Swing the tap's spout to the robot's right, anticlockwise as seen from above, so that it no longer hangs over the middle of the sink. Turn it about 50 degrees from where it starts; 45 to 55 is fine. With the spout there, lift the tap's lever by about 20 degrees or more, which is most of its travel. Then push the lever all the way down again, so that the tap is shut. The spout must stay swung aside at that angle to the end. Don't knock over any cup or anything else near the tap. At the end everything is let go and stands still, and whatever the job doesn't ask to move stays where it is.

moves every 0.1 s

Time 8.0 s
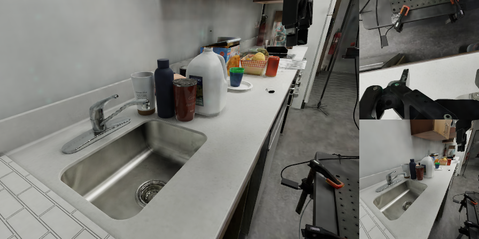C528 R571521375510598483431494428088e651448306

R485500498503501502460
R470500496505501504460
R467500495506502505460
R459501493506502506460
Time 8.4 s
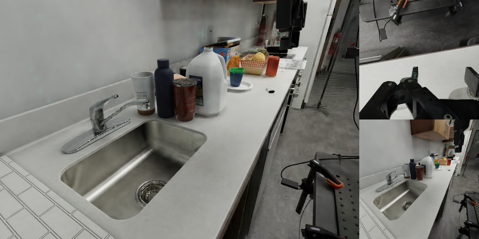C528 R565521374507599488432496427060e651448305

R455502492507503506460
R450502492508504507460
R461502493505503506460
R461502493505503506465
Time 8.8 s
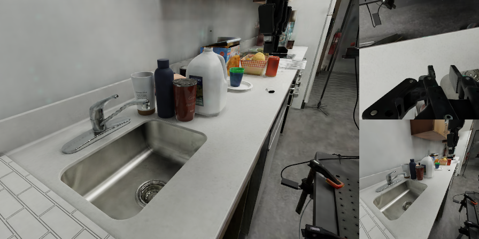C528 R552521372501600495431498428021e649448306

R458502494506504507475
R452502494507504508485
R462502493505503506494
R461503492505503506500
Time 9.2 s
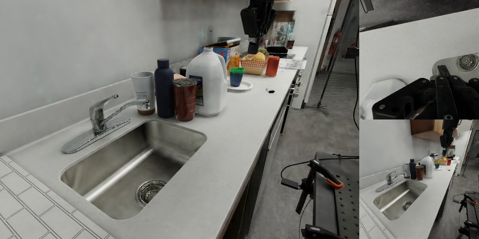C528 R541522371495600503430498429000e646447306

R458503494506503507500
R452502494507504508500
R462502494505503505500
R461503495506503505500
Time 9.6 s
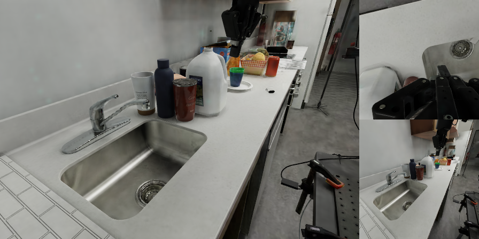C528 R530523368489599508429498430000e643447307

R458502497507503506500
R452501498509503506500
R462500499507503504500
R459500498507503504500
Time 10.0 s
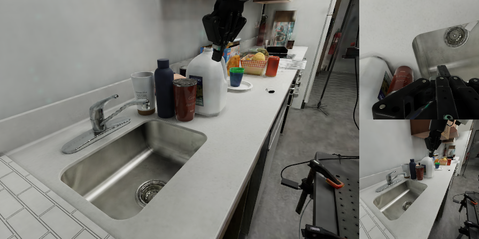C528 R519524366483597515427498431000e639446308

R456499500508503505500
R449499499509503507500
R459500500507502505500
R458501499507502505500
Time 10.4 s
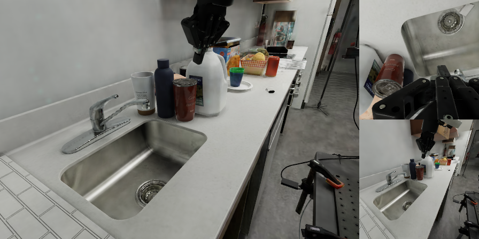C528 R507525364478595522426499432000e633446310

R455501500508503505500
R449501499509503507500
R458500500507503505500
R457502500507503505500
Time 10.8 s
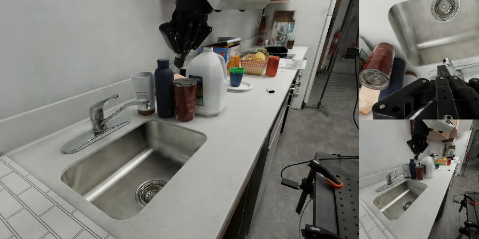C528 R496526362473592530425500434000e627446312

R454501502507503506500
R448502501509503507500
R458501502506502506500
R456503501506502506500
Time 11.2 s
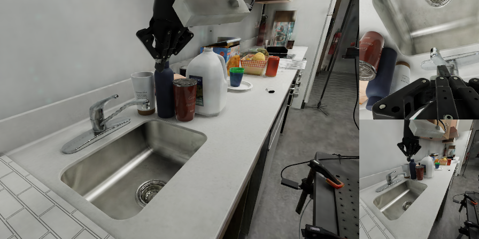C528 R485528360469588537424500435000e619447316

R457502503506502506500
R457501502507503506500
R460502501506502506500
R467500501504502505500
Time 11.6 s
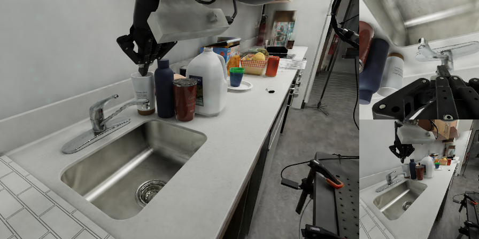C528 R476529360466584543423501436000e613448319

R471500502503501504500
R475498502503501504500
R477498501503501504500
R479498500503501503500
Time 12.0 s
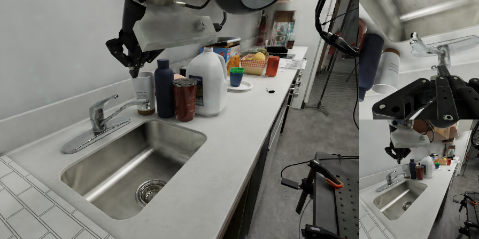C528 R471530360464582545422501437000e609449321

R480498499503501503500
R481498499503501503500
R481499500502501503500
R483499500502501502500
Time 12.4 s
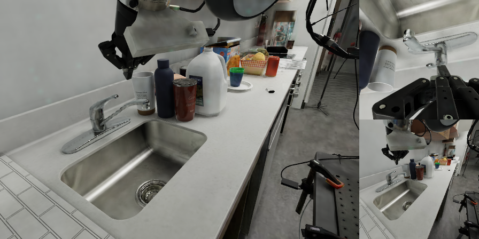C528 R468531359463580547422500437000e606450322

R486498501
R489497501
R492496501
R493496501
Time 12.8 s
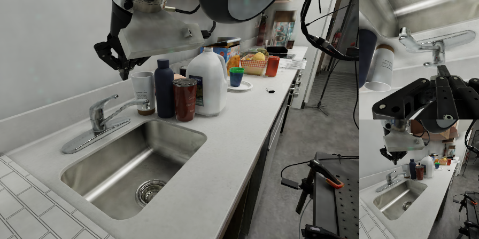C528 R465531359462580547422500437000e605451323

R495497501
R497499501
R500500502
hold
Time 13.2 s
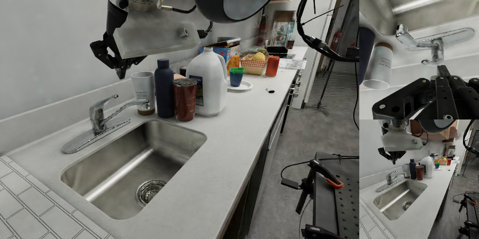C528 R464530359462579548422500438000e604451323

hold
hold
hold
hold
R496513503
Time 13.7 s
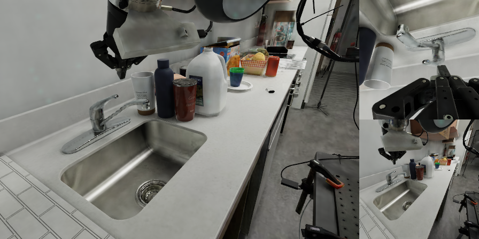C528 R464530359462579548422500438000e604451323

R491527506499501499500
R487540509
R482547510497501499500
R482540508497501500500
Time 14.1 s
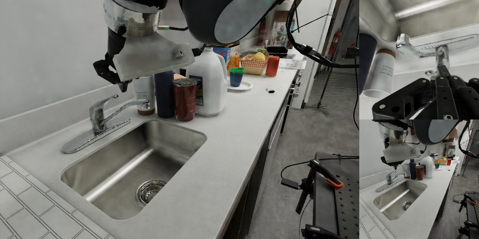C528 R463539362465580549420502440000e599453326

R480539508496501500500
R479538508495500501500
R481532507496500501500
R482534510495501501500
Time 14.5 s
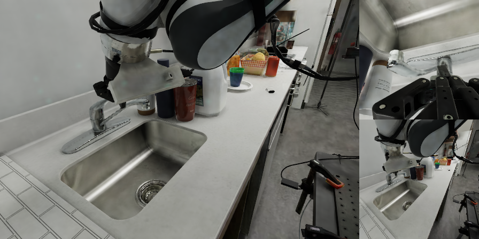C528 R459552365469582547419503442000e591459330

R484537512494501500500
R489531515493502499500
R495525517492502499500
R500514518493502500500
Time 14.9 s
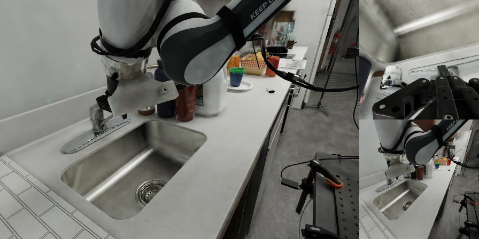C528 R458562370473585546417503445000e586463334

R505506518494500500500
R508500520495499501500
R510498521496498501500
R513499527496498502500
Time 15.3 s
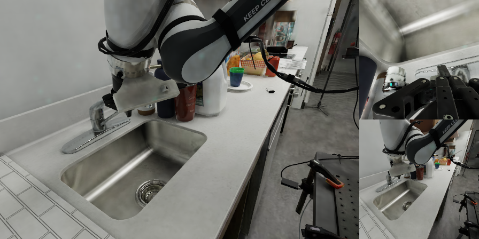C528 R460563376474586545415503447000e586464336

R515499532496497501500
R516499535496497501500
R515500536496497501500
R512500536497497502500
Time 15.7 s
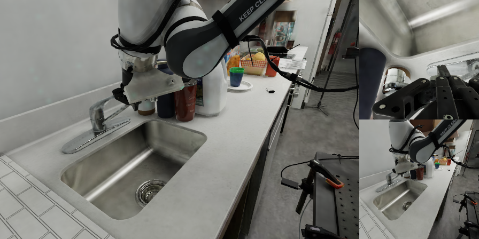C528 R462563386475586545415503447000e587464339

R508499536497497502500
R505499525497497502500
R500498523497497502500
R496498521497498503500
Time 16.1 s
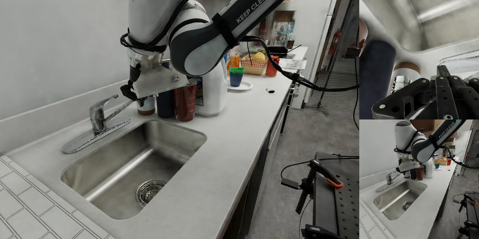C528 R465563395475586545416504446000e588464341

R494497522497498503500
R493497520497497503500
R492497519497497503500
R492497516497497503500
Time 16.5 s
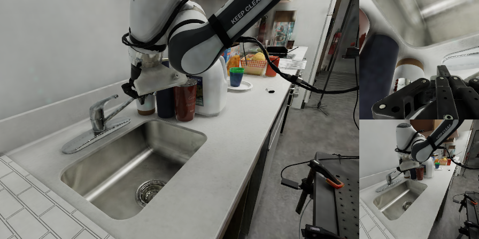C528 R465563400476586544416504447000e587465343

R491497515497497503500
R491497514497497503500
R491497514497498503500
R491496514497498503500
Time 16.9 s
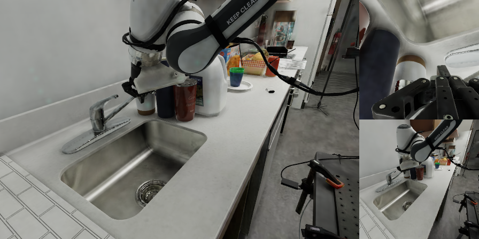C528 R464563403475586544416503446000e586466344

R492496511497498503500
R493496508497497503500
R493496506497497503500
R494496504497497503500
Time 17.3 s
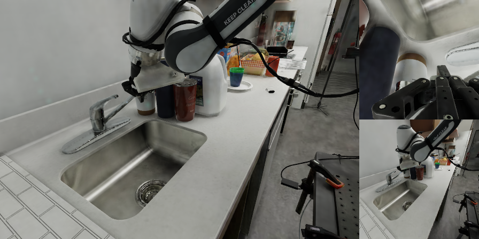C528 R463563404475586544416503446000e586467345

R494496504497498503500
R494496504498498503500
R494496504498498503500
R495496503499498502500
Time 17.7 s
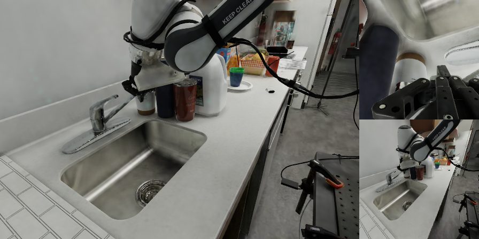C528 R463563405474587542416501445000e586467346

R496496501
R497497499
R497498497
R498499497
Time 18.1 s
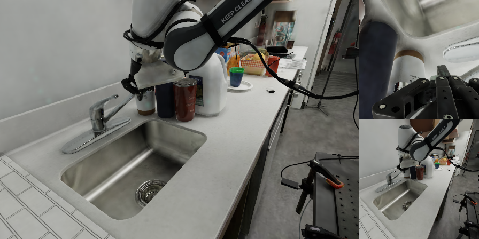C528 R462562406473587542417500445000e586468346

R500500498
hold
R502502500
R502502500
R502502500
R502502500
R502502500
R502502500
R502502500
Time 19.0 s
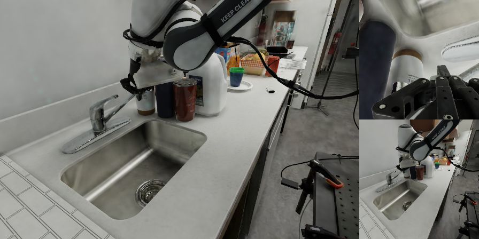C528 R461562405472587541417500444000e586468346

R504493492501497501514
R507485484502494502505
R508476477504488504540
R510467472506483506540
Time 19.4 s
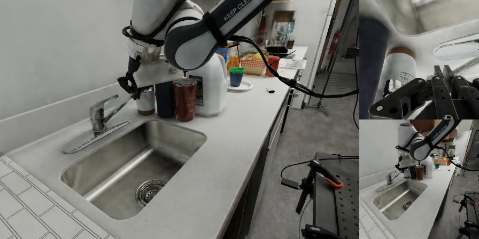C528 R459559402466585540421498439013e587466345

R513464470507480506540
R515465469508479506537
R513469467508479506527
R510473466508479505518
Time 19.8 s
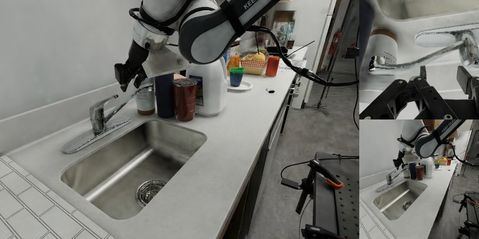C528 R458549395453580537434495425046e593461343

R506481467508480505508
R503487471507483504500
R502493476506486503500
R504496482505489502500
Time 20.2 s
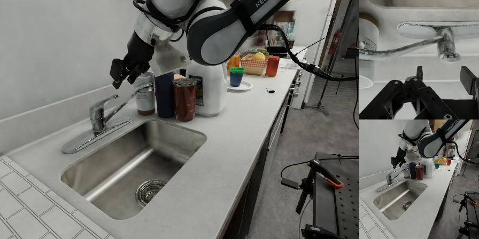C528 R455544387441575531449496414054e596459341

R503498485505491502500
R503500488504492501500
R503502489504493501500
R502503490503493501500
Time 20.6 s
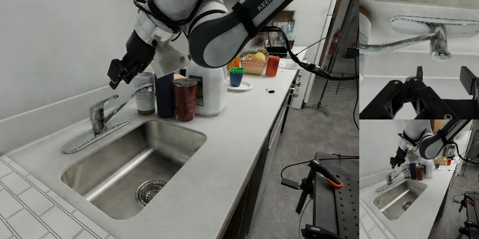C528 R453543384438573529455498411054e596459341

R500504490503493501500
R499506490503493502500
R500506491502494501500
R502506493502496501500
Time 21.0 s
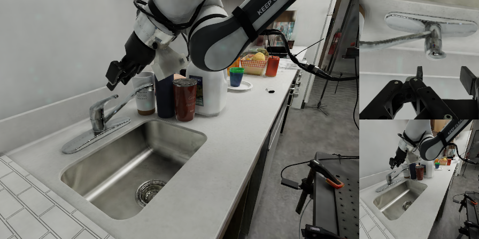C528 R452543382435571527460499409054e595459341

R504504495502497500500
R504503496
R505502497
R505502497
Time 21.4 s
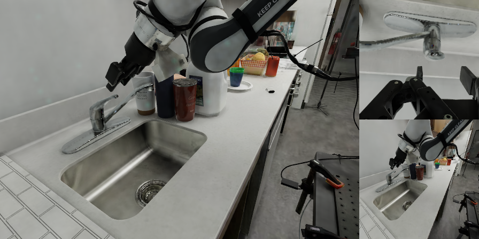C528 R452544382435571527461499408054e595459342

R505503497
R505502498
R504501499
R503499499
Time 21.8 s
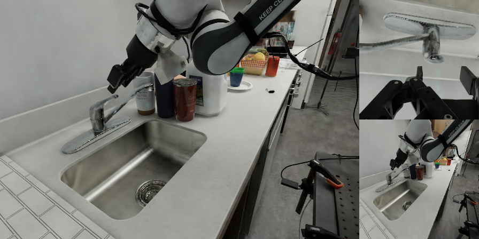C528 R452545381435571526463500407054e595459342

R502498499
R502497499
R502497499
R502498499
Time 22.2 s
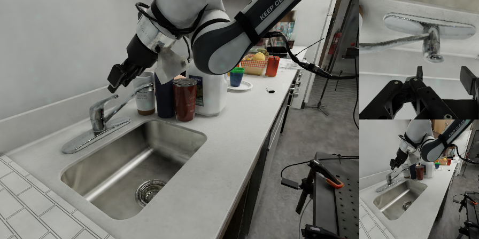C528 R453544381434571527462500407054e595459341

hold
hold
hold
hold
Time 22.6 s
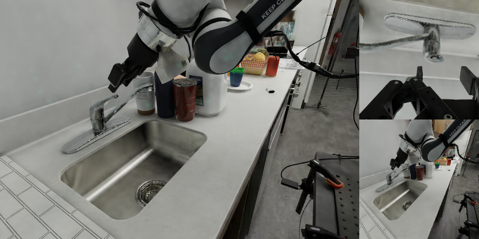C528 R453544381435571527462500407054e596459341

hold
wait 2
R495506503
R491511505
R486516507500499500500
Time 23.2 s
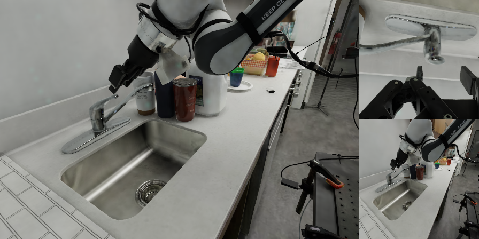C528 R453545381435571528462501408054e595459341

R481520508
R476521509
R472522509499498502500
R471520509499498502500
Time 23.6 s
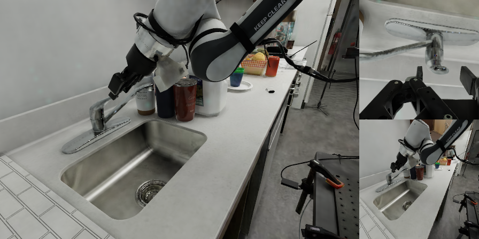C528 R451551383436572527462502407054e592462343

R471519509499498503500
R475513507499498503492
R479508506499499503492
R483504504499499502493
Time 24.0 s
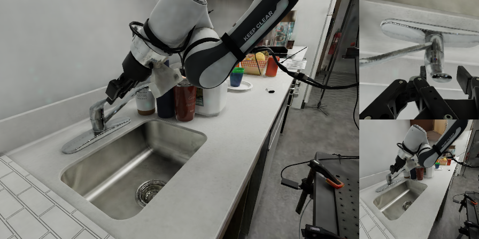C528 R448554384435572527463501407046e588465345

R486501504
R487501503
R488502503
R489503502
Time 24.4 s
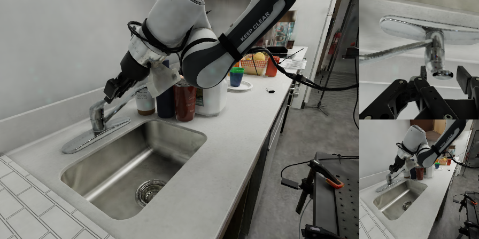C528 R446554385435571526463500407045e587466345

R492503501
R495502500
hold
R501499501501499500460
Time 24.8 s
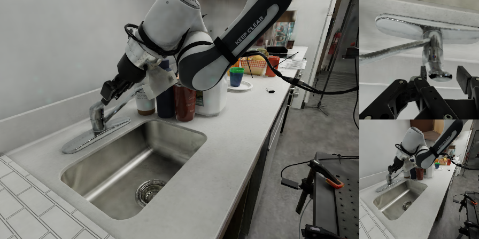C528 R444555385434571526463499407045e586468346

R502498501501499500460
R503498501501499500460
R502499499500500500468
R502499499500500500470
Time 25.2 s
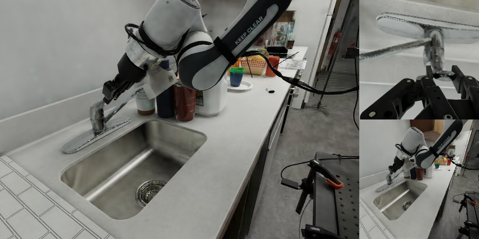C528 R444555385434571526463500407031e586468347

R502499498500500500470
R502499498500500500470
R502499498
R502499498
R502499499
R502499499
R498495500499500497490
R494491502498500495490
R489488504496500491490
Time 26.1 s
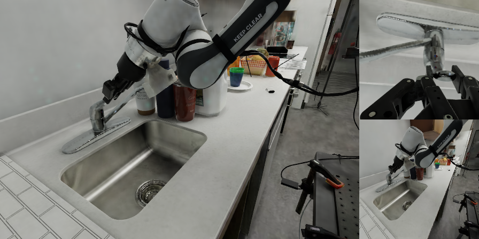C528 R444555385436572525464500407031e586468348

R486485505495501488490
R483484506494501487490
R481484506494500487490
R482485506495500490490
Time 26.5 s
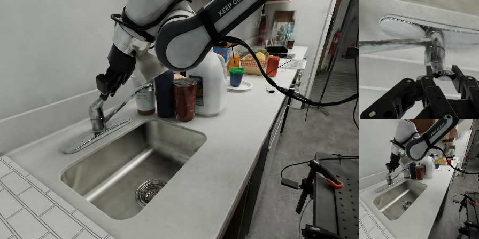C528 R442552387446581522464501407031e586470350

R482487506495500491490
R482488505495500492490
R481488505495500492490
R483489505495500493490
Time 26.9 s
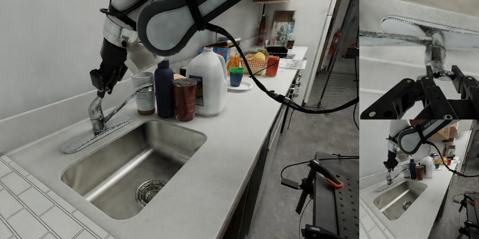C528 R440551387453586520464501407030e583473352

R483490505495500493490
R483491504495500493490
R485492504496500494490
R487493502496500495490
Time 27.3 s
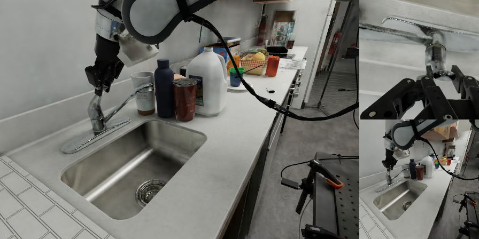C528 R438550388460590517464502407030e580477352

R489494502497500497490
R490495501497500498490
R491495501
R491496500
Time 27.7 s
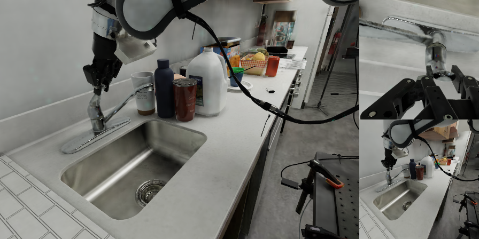C528 R437550389462591517464502407030e578479352

R492496500
R493496500
R493497499
R494497499
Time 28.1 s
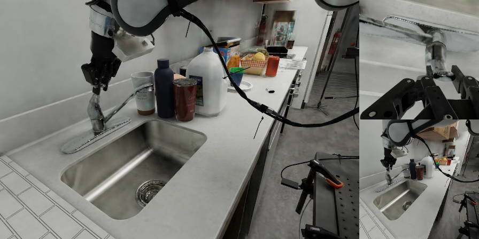C528 R436549389463592515464501407030e577481353

R496498498
R497498497
R498499497
R499499497
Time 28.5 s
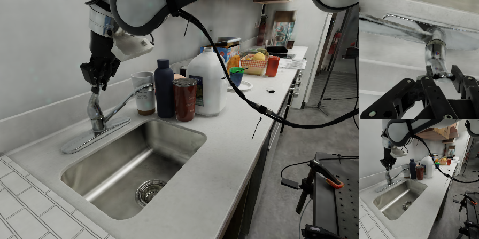C528 R436549389462591515464500407030e576481353

R499499497
R499499497
R499499497
R499499497
R499499497
R499499497
R499499497
R506502494
R513505491
R519508489502500505490
R524511486503500509490
R528514485504501511490
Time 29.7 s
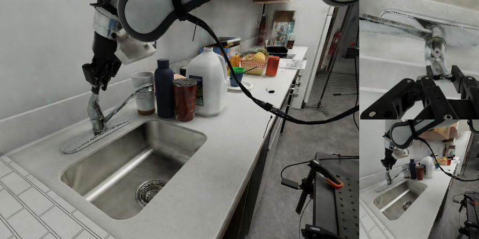C528 R436549389455588516464499407031e579478353

R532517483505501511490
R534520482505501509490
R535522482505501508490
R534523482504501506490
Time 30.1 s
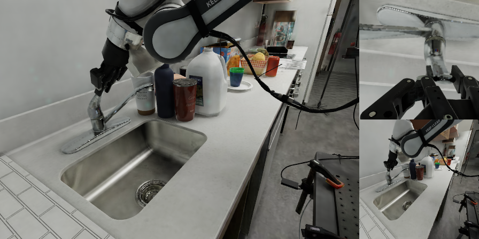C528 R438550388443580520464499407030e584472351

R534524483504501506490
R533525483503501504490
R533527483503501504490
R533528483502501503490
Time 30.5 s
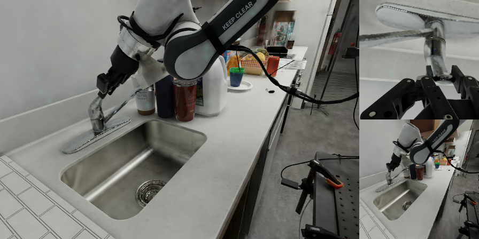C528 R440552387435572524464499407030e585469349

R533530483502501502490
R533531483
R534532483500501498490
R534534483499501496490
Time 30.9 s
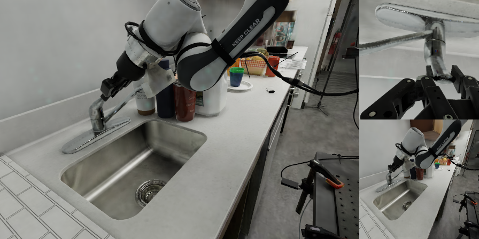C528 R442553386431568526464500407031e584468345

R535535483498501496490
R533533484497501495490
R532532485496501495490
R530531486496501494524
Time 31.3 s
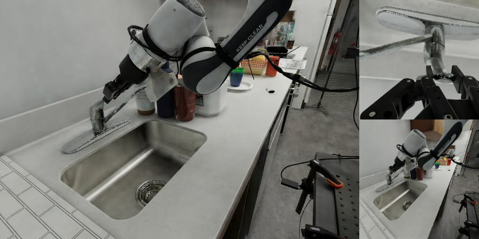C528 R444554386431567527465501406031e584468343

R529530487496502495524
R529529487496502495524
R527525492497502495516
R525516502499502496508
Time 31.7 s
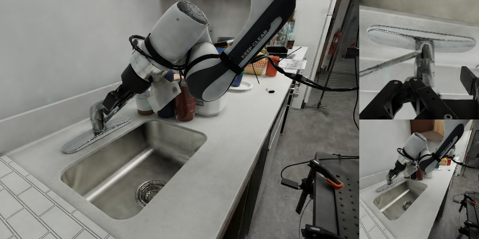C528 R447561380432570524465498406054e584467342

R520506510501502497500
R514500510
R508497507
R503498503
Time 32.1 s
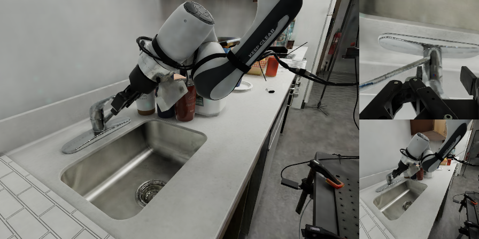C528 R451562382434571526463500407055e585466342

hold
R498502500
R497503500
R493498502
R488493504
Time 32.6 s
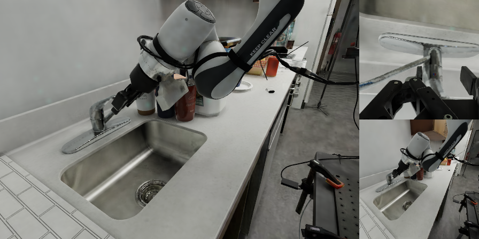C528 R452561382434571526463500407055e586465342

R488484505
R488476507
R495468505
R502462502
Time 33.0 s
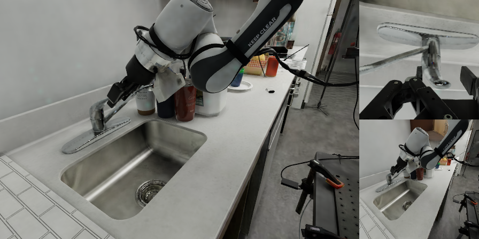C528 R449554382433570525464499407055e589464344

R512459498500500497500
R521459494499500494500
R526461492498500492500
R527464491498500491500
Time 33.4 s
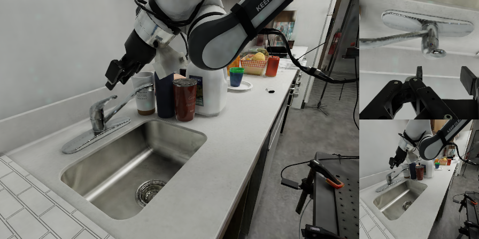C528 R452541381435572524463498407055e597459342

R522477493499500493500
R515489496500500495500
R510499498499499496500
R506504500499499497500
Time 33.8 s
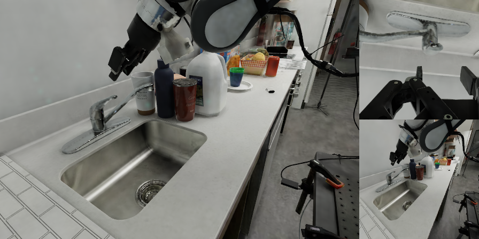C528 R456536380438574525463500407055e601455339

R504504501
R503502502
hold
hold
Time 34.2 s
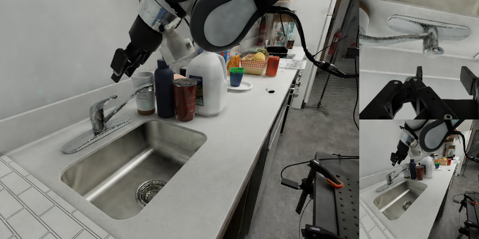C528 R457537380439575524464500407055e602455339

hold
hold
R499498500
hold
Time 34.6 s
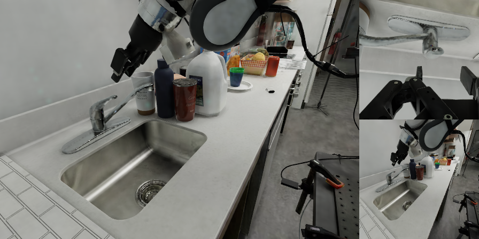C528 R457537380439576524464500407055e602455339

hold
hold
hold
hold
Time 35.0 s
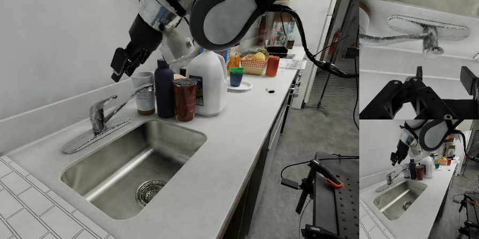C528 R457537380439576524464500407055e602455339

hold
hold
hold
hold
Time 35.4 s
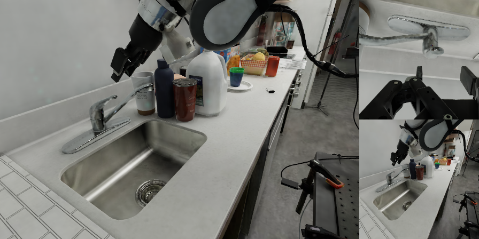C528 R457537380439576524464500407055e602455339

hold
hold
hold
hold
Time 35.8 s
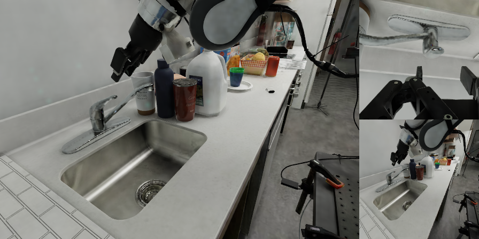C528 R457537380439576524464500407055e602455339

done
